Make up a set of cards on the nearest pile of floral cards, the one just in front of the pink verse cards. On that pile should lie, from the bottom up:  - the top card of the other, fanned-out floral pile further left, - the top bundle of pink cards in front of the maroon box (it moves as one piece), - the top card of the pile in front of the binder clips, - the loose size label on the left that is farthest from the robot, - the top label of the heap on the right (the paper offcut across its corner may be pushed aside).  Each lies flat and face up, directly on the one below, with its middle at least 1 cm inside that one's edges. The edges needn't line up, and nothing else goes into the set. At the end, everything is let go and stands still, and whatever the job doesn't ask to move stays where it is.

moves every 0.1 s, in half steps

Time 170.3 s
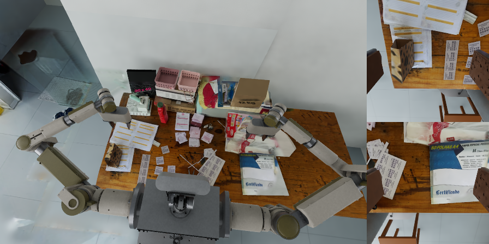C560 R604751370500600502600501491084 L416752386500600501600500492084

L505504508
L523518526500494500500
L545534552500488500500
L569558572498484502500
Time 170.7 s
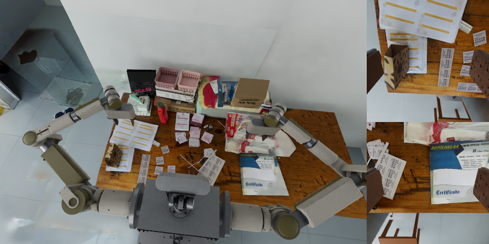C560 R604751370499600502600501491084 L422756394499600501600501499084

L592578581498482502500
L617602585498480500500
L634624575498478500500
L651644559498478502500
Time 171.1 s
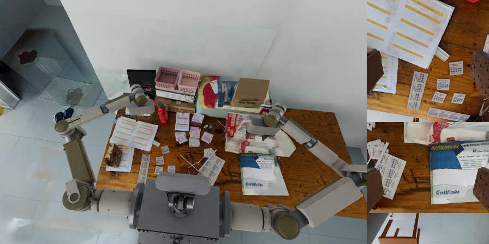C560 R604751370499600502600501491084 L446777413499600501598501517084

L661654538498480502500
L668660513498480500500
L664656488498482498500
L655644467498484498500
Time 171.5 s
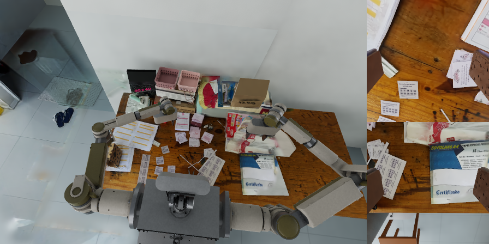C560 R604751370499600502600501491084 L476805417498600501595501532084

L640628452498486498500
L615600446498490498500
L586572451498492498500
L551544467
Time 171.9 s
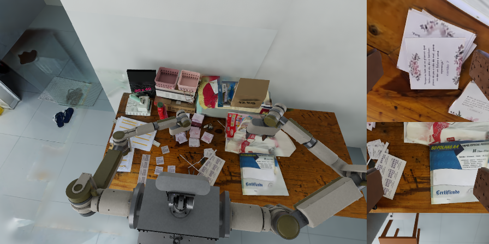C560 R604751370499600502600501491084 L501828408499600500591501541084

L521520484
L505508493
L502504496
L504504496
L504504496
L502504496
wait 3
L502506500
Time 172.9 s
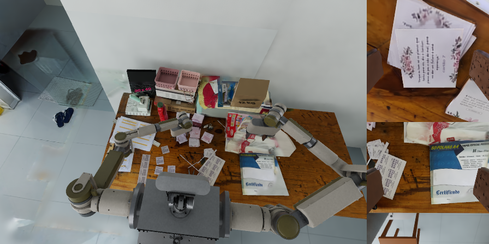C560 R604751370499600502600501491084 L502829407500600500591501541084

L504518500500498500500
L504522500
L504512500
hold
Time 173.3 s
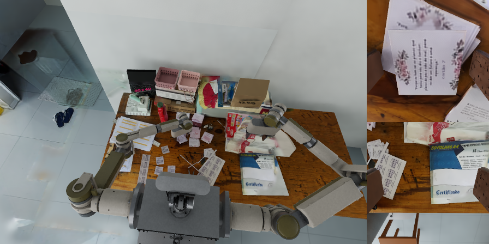C560 R604751370499600502600501491084 L503832408499600500591501542084

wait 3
L500502500
hold
L500502500500500500466
L500500500500500500466
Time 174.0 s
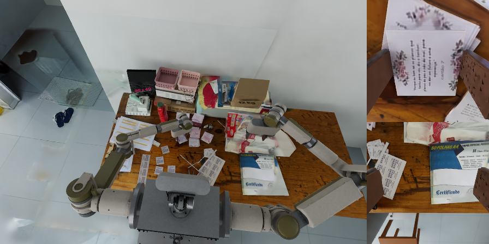C560 R604751370499600502600501491084 L503832408500600500591501542064

L500500500500500500486
L500502500500500500488
L500500500500500500488
L500500500500500500488
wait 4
L500488500500500500509
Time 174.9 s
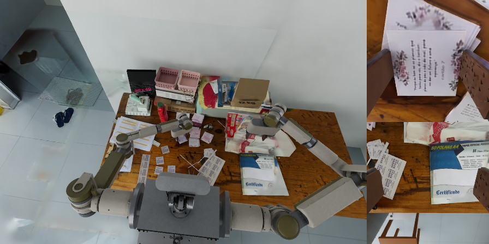C560 R604751370499600502600501491084 L503832407500600500591501542063

L500476500
L500472500
L498478502
L498490502
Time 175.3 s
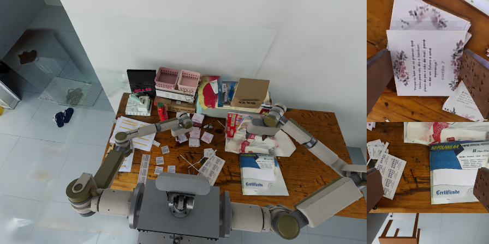C560 R604751370499600502600501491084 L503828407500600500591500542064

hold
hold
hold
L512500497500506500500
L537502488500522500500
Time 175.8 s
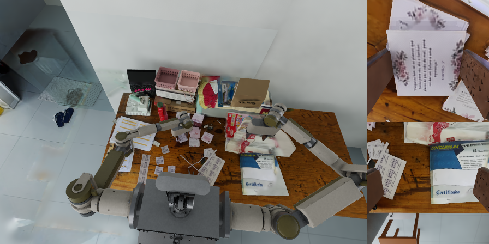C560 R604751370499600502600501491084 L505828407500600500593500538064

L566506479500538500500
L587506467500550500500
L592502459500552500500
L578500460500544500500
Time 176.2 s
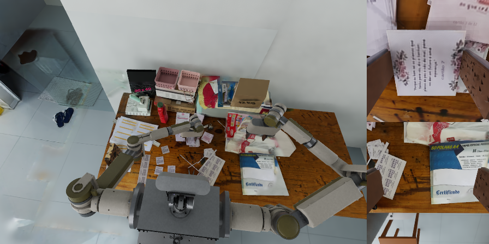C560 R604751370499600502600501491084 L521828401499600500600501503064

L552500473500528500500
L521500488500510500500
L506500495
hold
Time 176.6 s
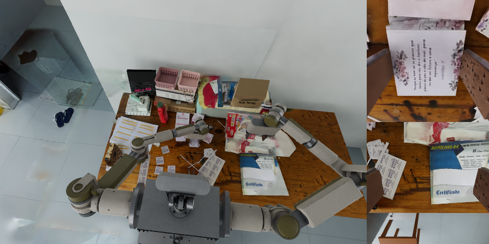C560 R604751370499600502600501491084 L526828398499600500600501494064

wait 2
L500508500
L500516500
L500518500
L502510498500500500514
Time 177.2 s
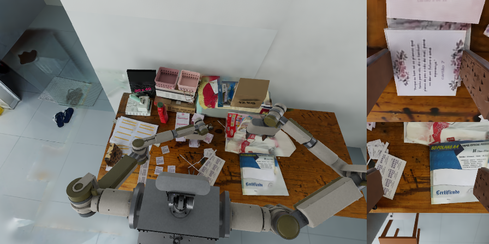C560 R604751370499600502600501491084 L526831398499600500600501495068

L500502500500500500509
hold
hold
hold
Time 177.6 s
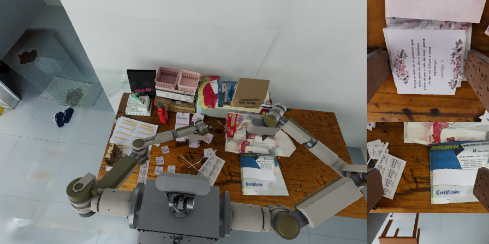C560 R604751370499600502600501491084 L526831398499600500600501495073

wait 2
L500488500
L500476500
L500472500
L498472502
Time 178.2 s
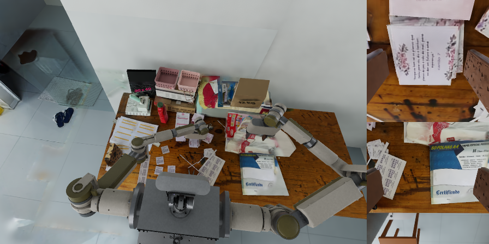C560 R604751370499600502600501491084 L526827398499600500600501495073

L500472502
L500476502
L500488500
hold
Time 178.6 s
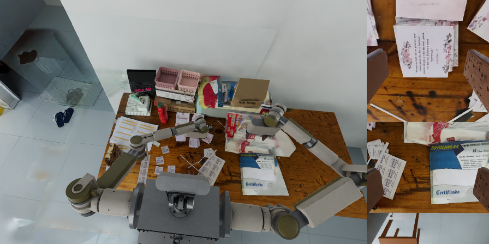C560 R604751370499600502600501491084 L526823398499600500600501495073

hold
hold
L494502501
L476508502500496500500
L450514503500490500500
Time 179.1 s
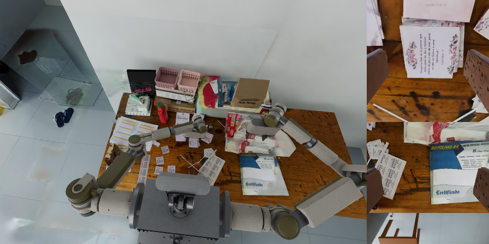C560 R604751370499600502600501491084 L523824398500600500600500497073

L426520501500484500500
L405524497500482500500
L390524489500480500500
L383520477500480500500
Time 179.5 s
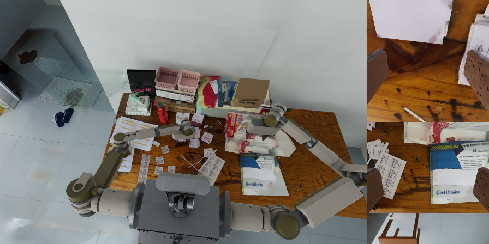C560 R604751370499600502600501491084 L503828396500600500599500511073

L382516469500480502500
L386512461500480500500
L397506458500480500500
L413502458500484500500
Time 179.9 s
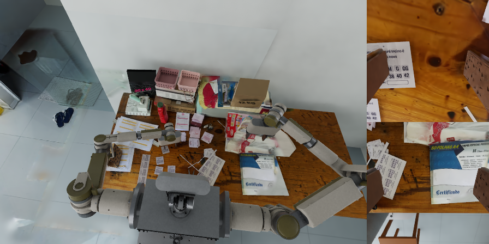C560 R604751370499600502600501491084 L481830388499600500597500526073

L434500466500488500500
L460500478500494500500
L483500494
L496500500
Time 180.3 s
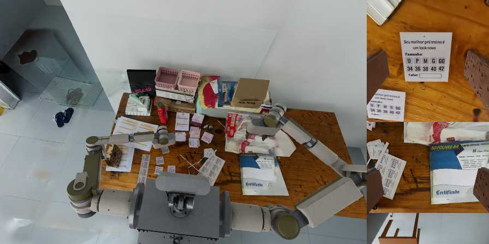C560 R604751370499600502600501491084 L474830384500600500596500529073

hold
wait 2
R498502504
R493506515500508500500
R485512532500516500500
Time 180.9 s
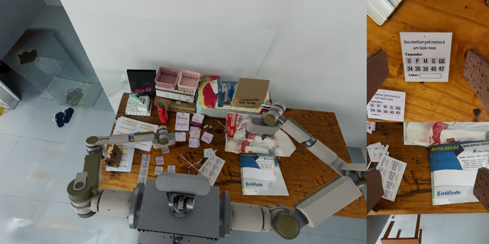C560 R604752373500600503599501487084 L474830384500600500596500530073

R476520547500522502500
R468530557498528502500
R458538566498534500500
R449548573498540500500
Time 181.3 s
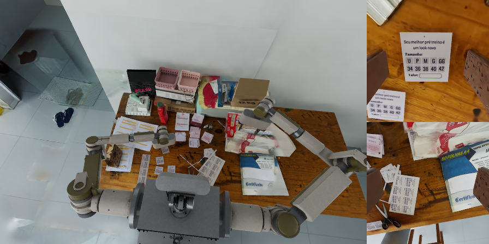C560 R597758386499600502593501463084 L474830384500600500596500530073

R443558578498542502500
R431570579498546502500
R425580574498548500500
R418588568498548500500
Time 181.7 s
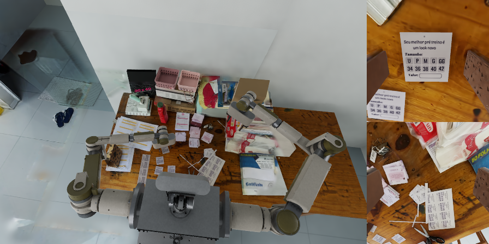C560 R585771402499600502576502435084 L474830384500600500596500530073

R412594563498550500500
R403602554498550500500
R400606542498550500500
R398604530498548500500
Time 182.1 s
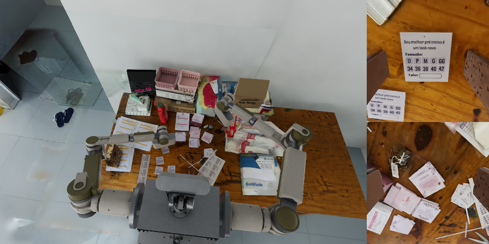C560 R566792414500600502545502411084 L474830384500600500596500530073

R397602518498546500500
R402598508498542500500
R405594499498540500500
R415582490498536500500
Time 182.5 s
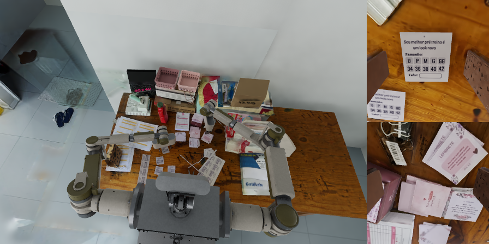C560 R546812418500600501512501401084 L474830384500600500596500530073

R424570487498532500500
R434560484498528500500
R446548483498522500500
R461534488500514500500
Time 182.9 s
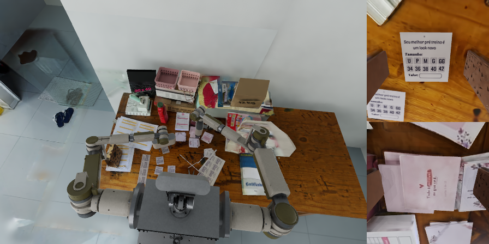C560 R531826415500600500489500401084 L474830384500600500596500530073

R475520492500508500500
R491508495
hold
hold
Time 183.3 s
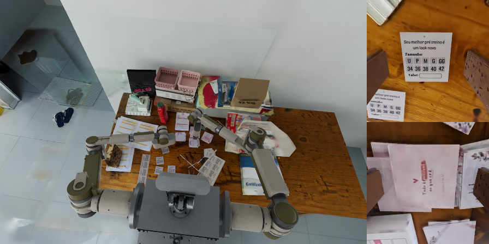C560 R529828414500600500486500401084 L474830384500600500596500530073

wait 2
R498506502
R493520507
R492522505500496500500
R496510500
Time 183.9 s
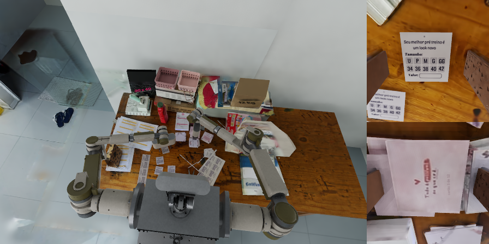C560 R529831415500600500487500401084 L474830384500600500596500530073

hold
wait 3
R500502500
hold
R500502500500500500468
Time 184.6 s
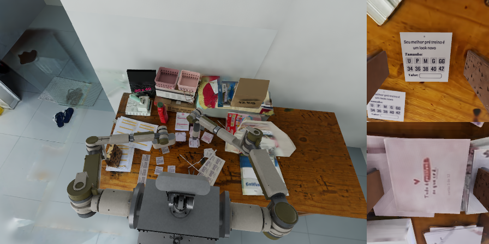C560 R528831415500600500487500401075 L474830384500600500596500530073

R500500500500500500468
R500500500500500500487
R500500500500500500489
R500500500500500500489
R500500500500500500489
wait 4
R500488500500500500509
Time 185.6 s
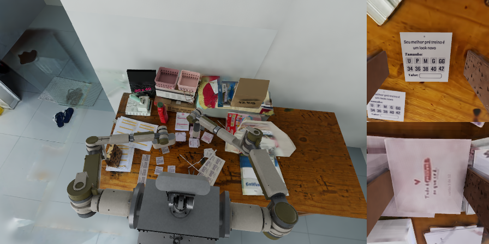C560 R528831415500600500488500401065 L474830384500600500596500530073

R500476500
R500472502
R500472502
R500484502
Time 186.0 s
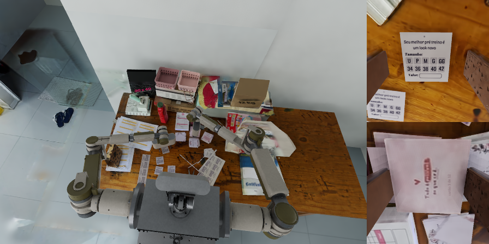C560 R527826415500600500488500401065 L474830384500600500596500530073

R502496502
hold
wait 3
R499502492500504500500
R493506475500510500500
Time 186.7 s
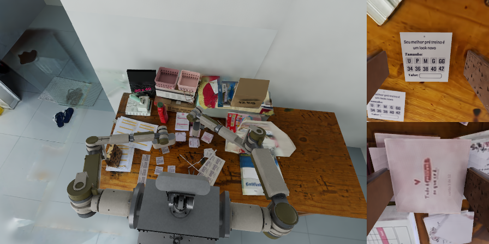C560 R527825414500600501485501401065 L474830384500600500596500530073

R491508453500516500500
R490510435500522500500
R493510430500522500500
R496506438500518500500
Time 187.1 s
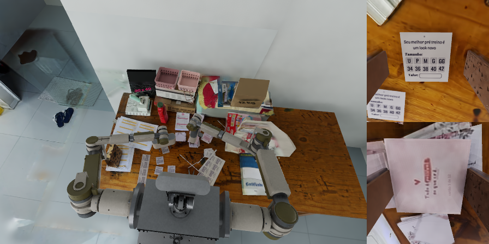C560 R525827402500600501472501404065 L474830384500600500596500530073

R498504460500512500500
R500502484
hold
hold
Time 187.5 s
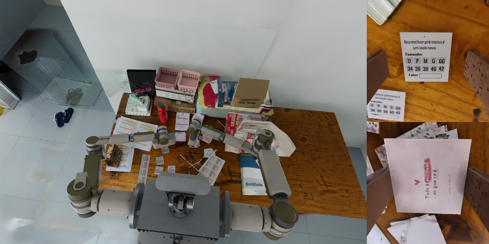C560 R525827397500600501467501406065 L474830384500600500596500530073

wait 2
R500506500
R500512500
R498512498
R500512500
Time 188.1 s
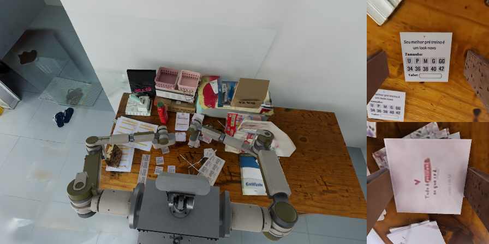C560 R525830397500600501466501406065 L474830384500600500596500530073

R500510500
R500504500500500500514
R498502500500500500510
hold
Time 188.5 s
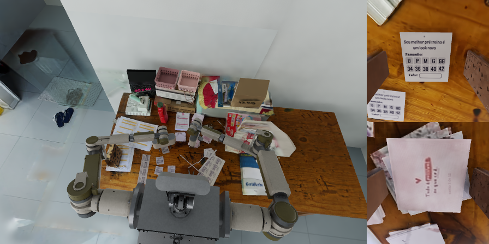C560 R525830397500600501466501406076 L474830384500600500596500530073

hold
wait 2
R500488498
R500476498
R500470502
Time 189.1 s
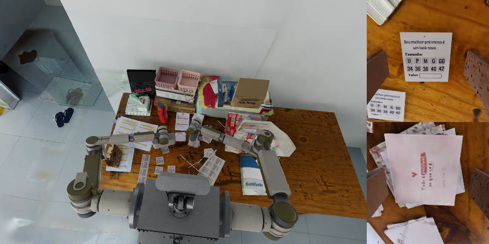C560 R524828396500600500467500406076 L474830384500600500596500530073

R502484502
R502496502
hold
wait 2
R548504521498512500500
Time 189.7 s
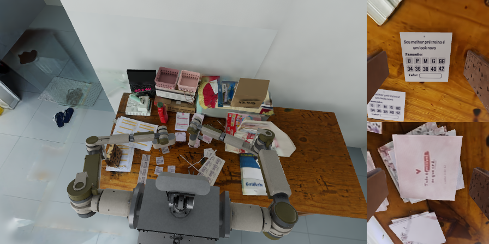C560 R526826397500600500465500406076 L474830384500600500596500530073

R640512556498536500500
R665514562500542500500
R592506531502522498500
R523502506
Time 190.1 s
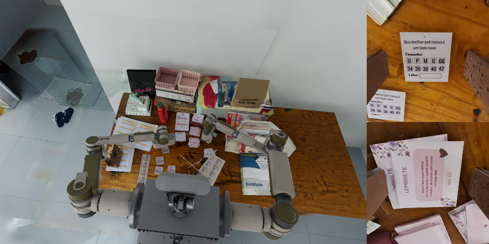C560 R549828406501600500447500415076 L474830384500600500596500530073

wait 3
R500504502
R500516502500498500500
R498518502
R498510500
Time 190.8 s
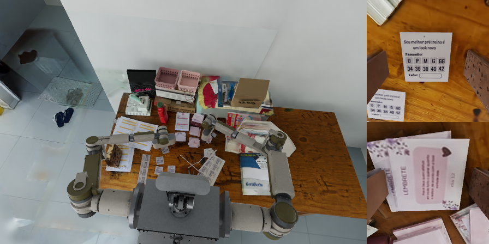C560 R549831406501600500447501415076 L474830384500600500596500530073

hold
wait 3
R500502500
R500504500
R500504500500498500476
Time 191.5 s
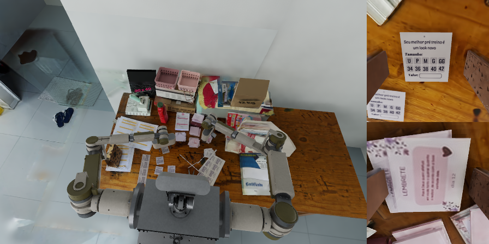C560 R549831406501600500448501415070 L474830384500600500596500530073

R500502500500498500476
R500500500500500500488
R500500500500500500488
R500500500500500500488
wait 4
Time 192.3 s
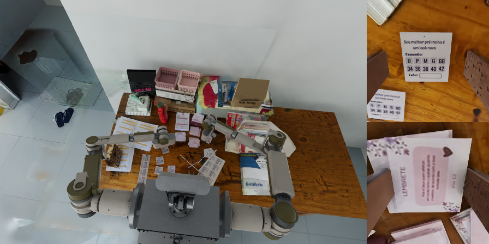C560 R549831406501600500448501414064 L474830384500600500596500530073

R500488500500500500509
R500476500
R500472502
R502478502
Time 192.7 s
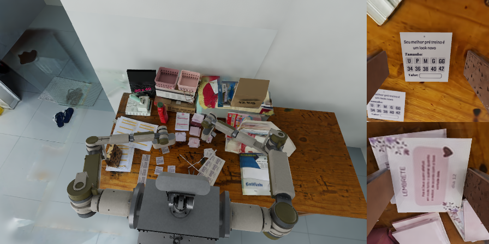C560 R548827406500600500449501414065 L474830384500600500596500530073

R500492502
hold
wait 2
R452500483500490500500
R362502447500470500500
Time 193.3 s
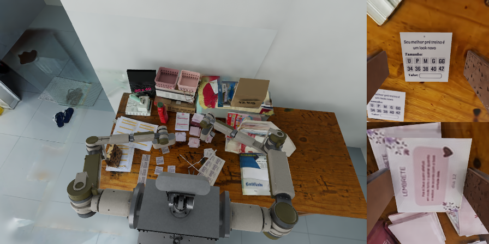C560 R542826404501600501453501411065 L474830384500600500596500530073

R341500433498464502500
R414500460498482502500
R481500492
hold
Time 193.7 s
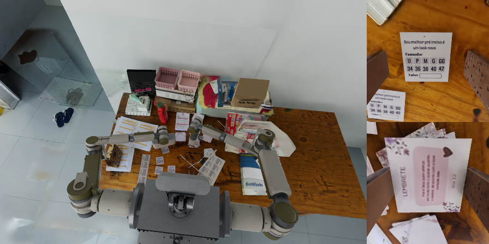C560 R525827397500600500465500406065 L474830384500600500596500530073

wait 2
R500508500
R500516500
R500516500
R500512498
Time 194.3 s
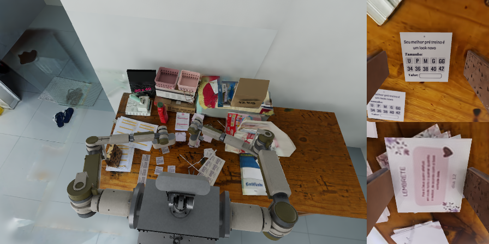C560 R526829397500600500464500407065 L474830384500600500596500530073

R500506498500500500514
R500502500500500500510
hold
hold
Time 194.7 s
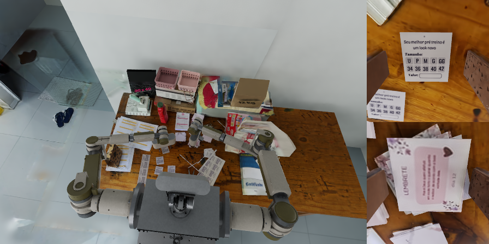C560 R526830397500600500464500407075 L474830384500600500596500530073

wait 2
R498490500
R500482500
R500476500500500500495
R500472500500500500495
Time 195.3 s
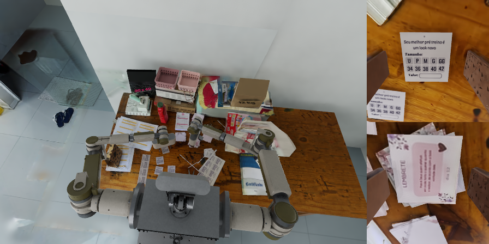C560 R525826397500600500465500406072 L474830384500600500596500530073

R500474502502500500495
R500486502502500500495
hold
hold
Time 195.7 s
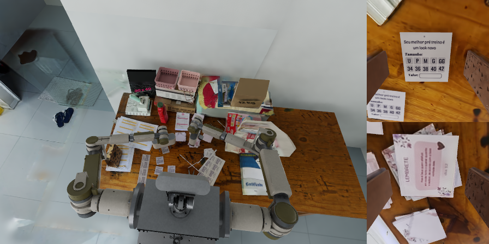C560 R525824397500600500465500406068 L474830384500600500596500530073

hold
R510502497500498500500
R535506485498494500500
R565510467498490500500
R590510451500488500500
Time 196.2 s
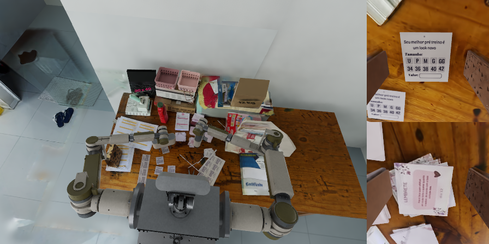C560 R534824392500600500470500405068 L474830384500600500596500530073

R600508438500486500500
R604506429500486498500
R591502429500488500500
R570500437500490500500
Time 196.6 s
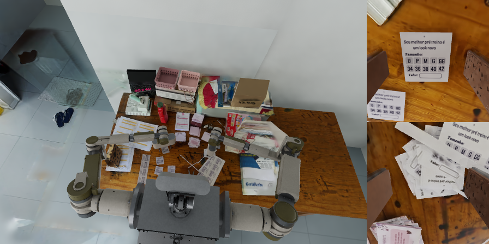C560 R553825378500600500480500402068 L474830384500600500596500530073

R544498459500494500500
R519500486
R506500497
hold
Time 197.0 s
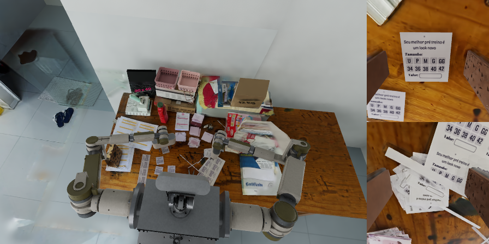C560 R557825374500600500481500402068 L474830384500600500596500530073

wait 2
L500506498
L502516498500496500500
L500520498
L500510498
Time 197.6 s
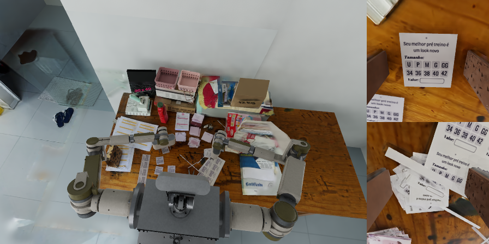C560 R557825374500600500481500402068 L474833384499600500595501531073

hold
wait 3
L500502500
hold
L500502500500500500463
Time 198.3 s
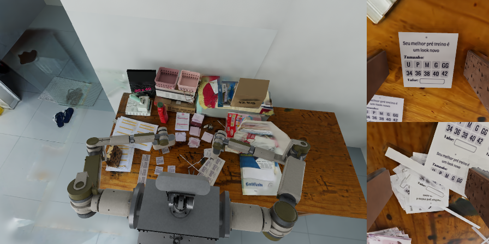C560 R557825374500600500481500402068 L474833384499600500595501531073

L500500500500500500463
L500500500500500500484
L500500500500500500489
L500502500500500500489
L500500500500500500489
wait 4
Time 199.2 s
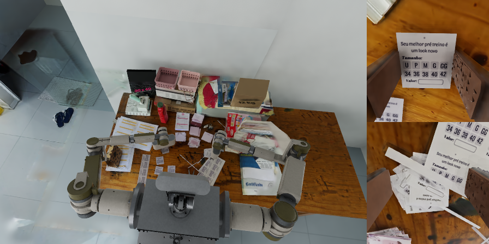C560 R557825374500600500482500402068 L474833384499600500595501531048

L500488500500500500509
L500476500
L500472502
L500472502
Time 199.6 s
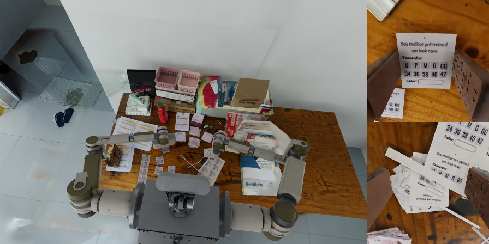C560 R557825374500600500482500402068 L474829383500600500595500531049

L500472500
L498472500
L498472502
L500474502
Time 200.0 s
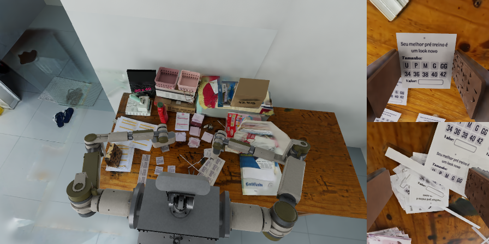C560 R557825374500600500482500402068 L474823383500600500595500531049

L500486502
hold
hold
hold
L504500504
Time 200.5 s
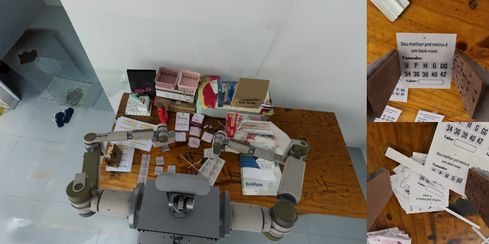C560 R557825374500600500482500402068 L474822384500600500595500531049

L521504512
L541510524
L561512532
L578514538
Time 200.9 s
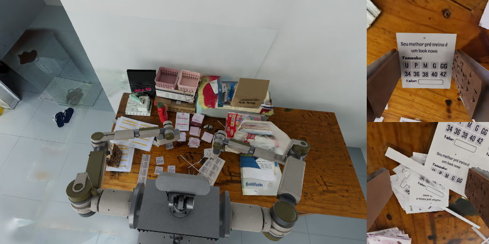C560 R557825374500600500482500402068 L481824388499600500595501532049

L590514539
L600512534498502500500
L603510528
L604508520
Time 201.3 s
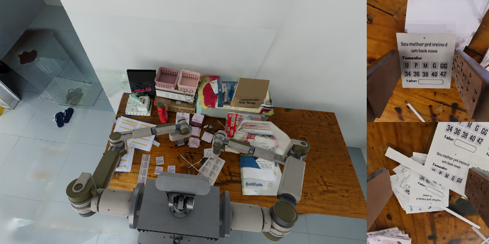C560 R557825374500600500482500402068 L503827397499600499595501531049

L598504512
L589500505
L576498498502502500500
L564496494
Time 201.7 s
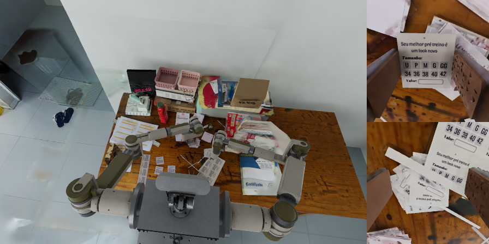C560 R557825374500600500482500402068 L520827399499600500595501531049

L548498493
L528498495
L512498497
hold
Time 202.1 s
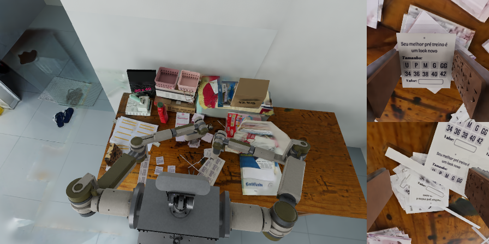C560 R557825374500600500482500402068 L525827398499600500595501530049

hold
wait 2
L500506500
L500512500
L500512500
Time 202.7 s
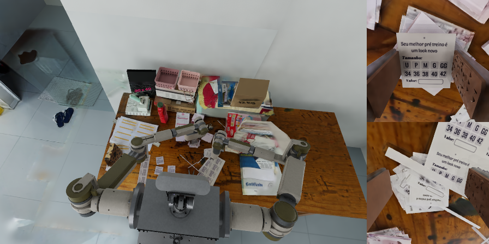C560 R557825374500600500482500402068 L525828398499600500595501531049

L500510500
L500508500
L500504500500502498514
L500500500500502498509
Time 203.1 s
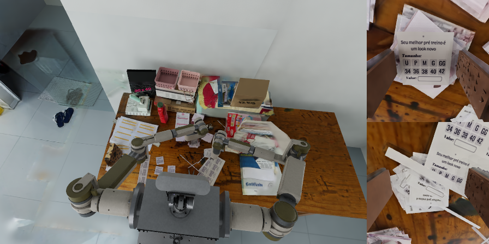C560 R557825374500600500482500402068 L526829398500600501595500530058

hold
hold
hold
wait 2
L500488500
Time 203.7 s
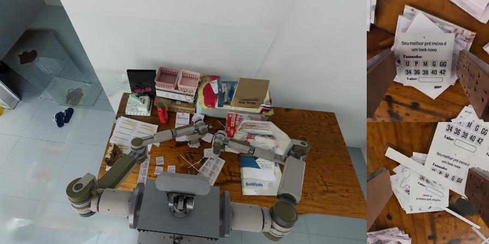C560 R557825374500600500482500402068 L526829398500600500596500530058

L500476500
L500472500
L500484500
L500496502
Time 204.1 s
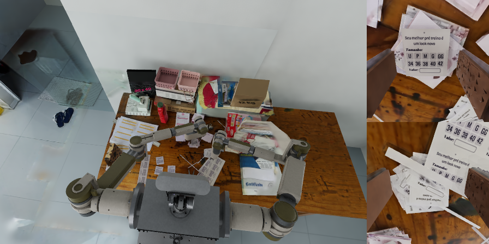C560 R557825374500600500482500402068 L526825398500600500596500529058

hold
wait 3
L492498501
L472496505
L445490510
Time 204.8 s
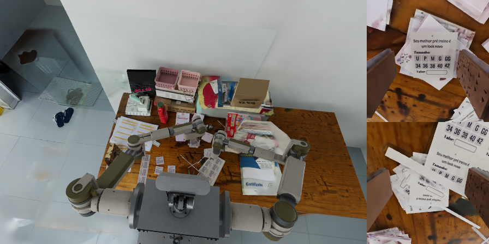C560 R557825374500600500482500402068 L522824398500600500596500529058

L421486510
L402480506
L391476497
L390476489
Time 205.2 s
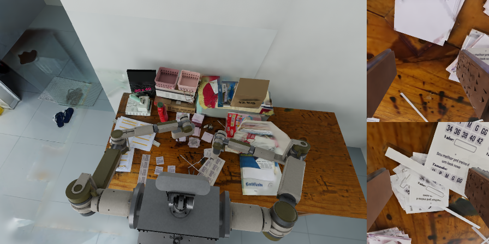C560 R557825374500600500482500402068 L502820398500600500596500529058

L402476482
L420480482
L451488489
L482496498
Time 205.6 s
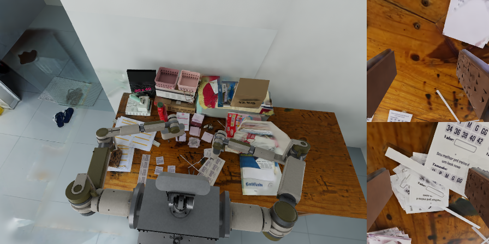C560 R557825374500600500482500402068 L488816395500600500596500530058

L496498498
hold
hold
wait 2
R475508507
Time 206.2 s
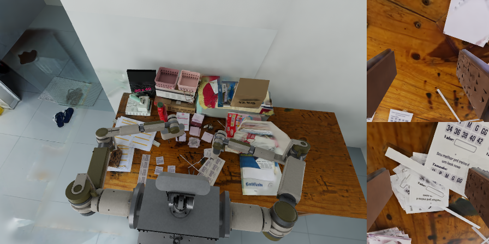C560 R557825375500600500481500402068 L489816394500600500596500529058

R427524513
R415526510
R452512503
R486502501
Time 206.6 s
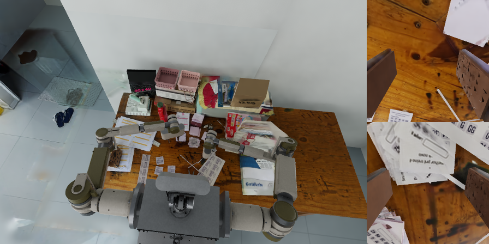C560 R544829376499600500482500402068 L489816394500600500596500529058

hold
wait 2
R502506500
R506516499498498500500
R506520499496496500500
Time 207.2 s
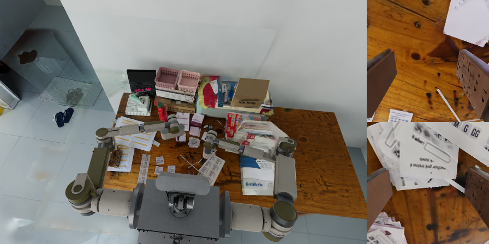C560 R545831376500600499483499401068 L489816394500600500596500529058

R504510500
hold
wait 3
R500502500
hold
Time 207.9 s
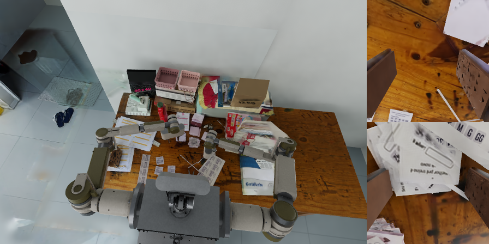C560 R546832376500600499483499401068 L489816394500600500596500530058

R498502498500500500472
R500500500500500500472
R500500500500500500489
R500500500502500500489
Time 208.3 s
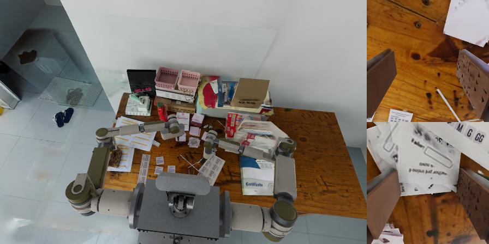C560 R546832376500600499483499401052 L489816394500600500596500530058

R500502500500500500489
hold
hold
hold
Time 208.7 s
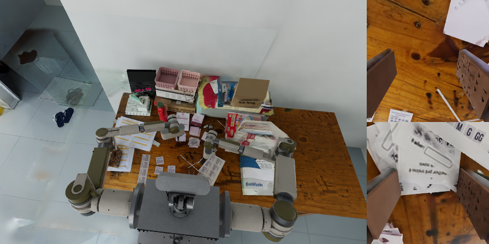C560 R546832376500600499483499401052 L489816394500600500596500530058

hold
R500496500500500500509
R500492500
R493494507
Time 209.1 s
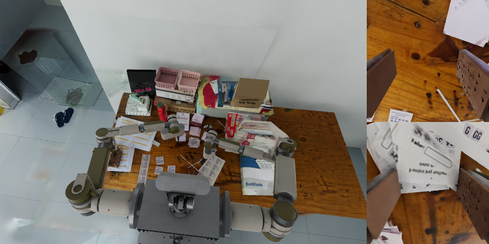C560 R545831376499600499484499401052 L489816394500600500596500530058

R487496511
R485498512
R485498512
R487498509
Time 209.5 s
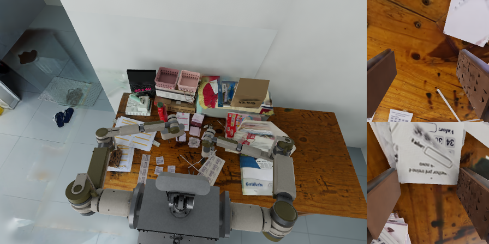C560 R543831379500600499483499401052 L489816394500600500596500530058

R489496509
R494486505
R498476502
R500472502
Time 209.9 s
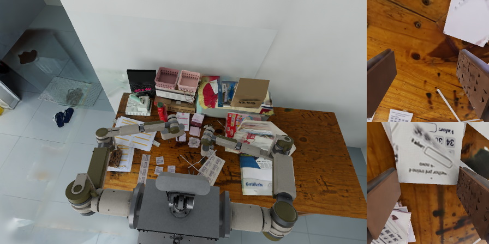C560 R541827379499600499484498401052 L489816394500600500596500530058

R500472502
R500480500
R500492500
hold
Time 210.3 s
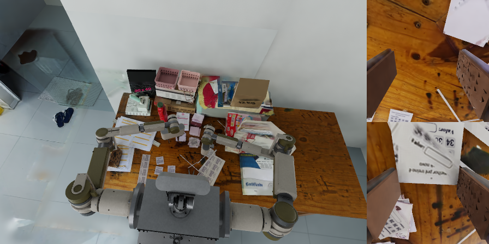C560 R541824379499600499484499401052 L489816394500600500596500530058

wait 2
R495502507
R478504524
R458506544
R441506556
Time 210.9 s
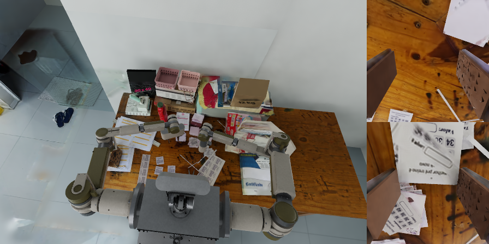C560 R536825386500600498483498401052 L489816394500600500596500530058

R436504561502500498500
R429502555
R432500545
R445498534
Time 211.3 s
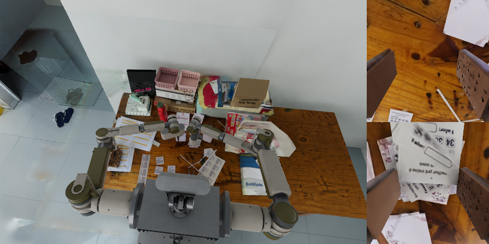C560 R523826397501600499483499401052 L489816394500600500596500530058

R466496519502500502500
R486498505
hold
hold
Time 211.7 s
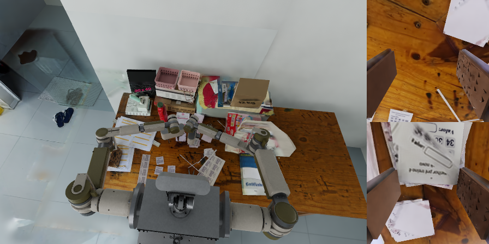C560 R520825398500600500484500401052 L489816394500600500596500530058

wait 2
R500506502
R500512502
R500512500
R498510498
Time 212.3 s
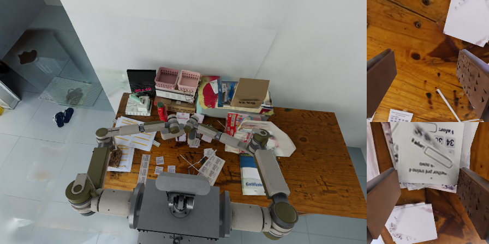C560 R520827399500600500483500401052 L489816394500600500596500530058

R498508498
R500504500500500500514
R500502500500500500510
hold
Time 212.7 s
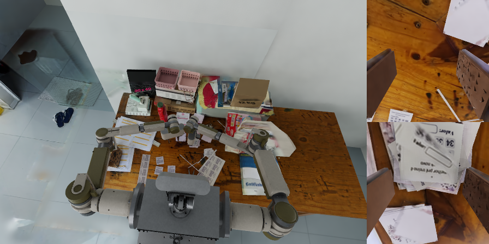C560 R520828399500600500483500402063 L489816394500600500596500530058

hold
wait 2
R500488500
R500476500
R500472502
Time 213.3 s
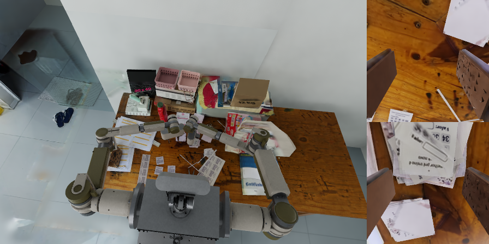C560 R519825399500600500484500401063 L489816394500600500596500530058

R500484502
R502496502
hold
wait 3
R516492502
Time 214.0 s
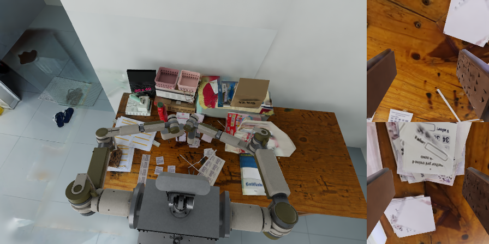C560 R520824399500600500484500401063 L489816394500600500596500530058

R559476504
R601456502
R626444498
R618446492
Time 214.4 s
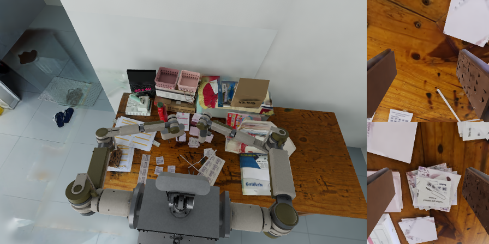C560 R540815398500600500483500401063 L489816394500600500596500530058

R582464492
R534484497
R506496499
hold
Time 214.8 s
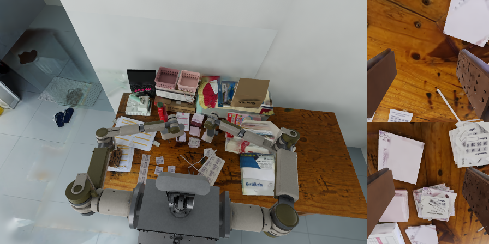C560 R548811397500600500482500402063 L489816394500600500596500530058

hold
hold
hold
hold
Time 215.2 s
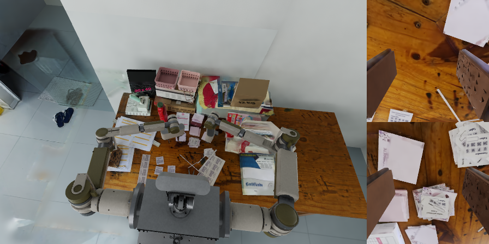C560 R548811397500600500482500402063 L489816394500600500596500530058

hold
hold
hold
hold
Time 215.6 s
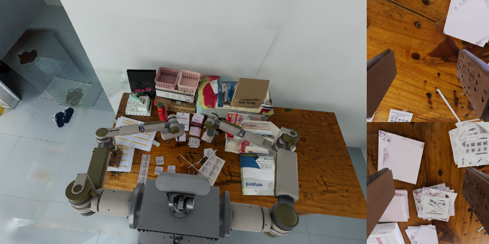C560 R548811397500600500483500402063 L488816394500600500596500530058

hold
hold
hold
hold
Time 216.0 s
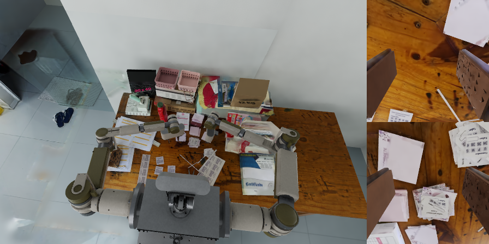C560 R548811397500600500483500402063 L488816394500600500596500530058

done
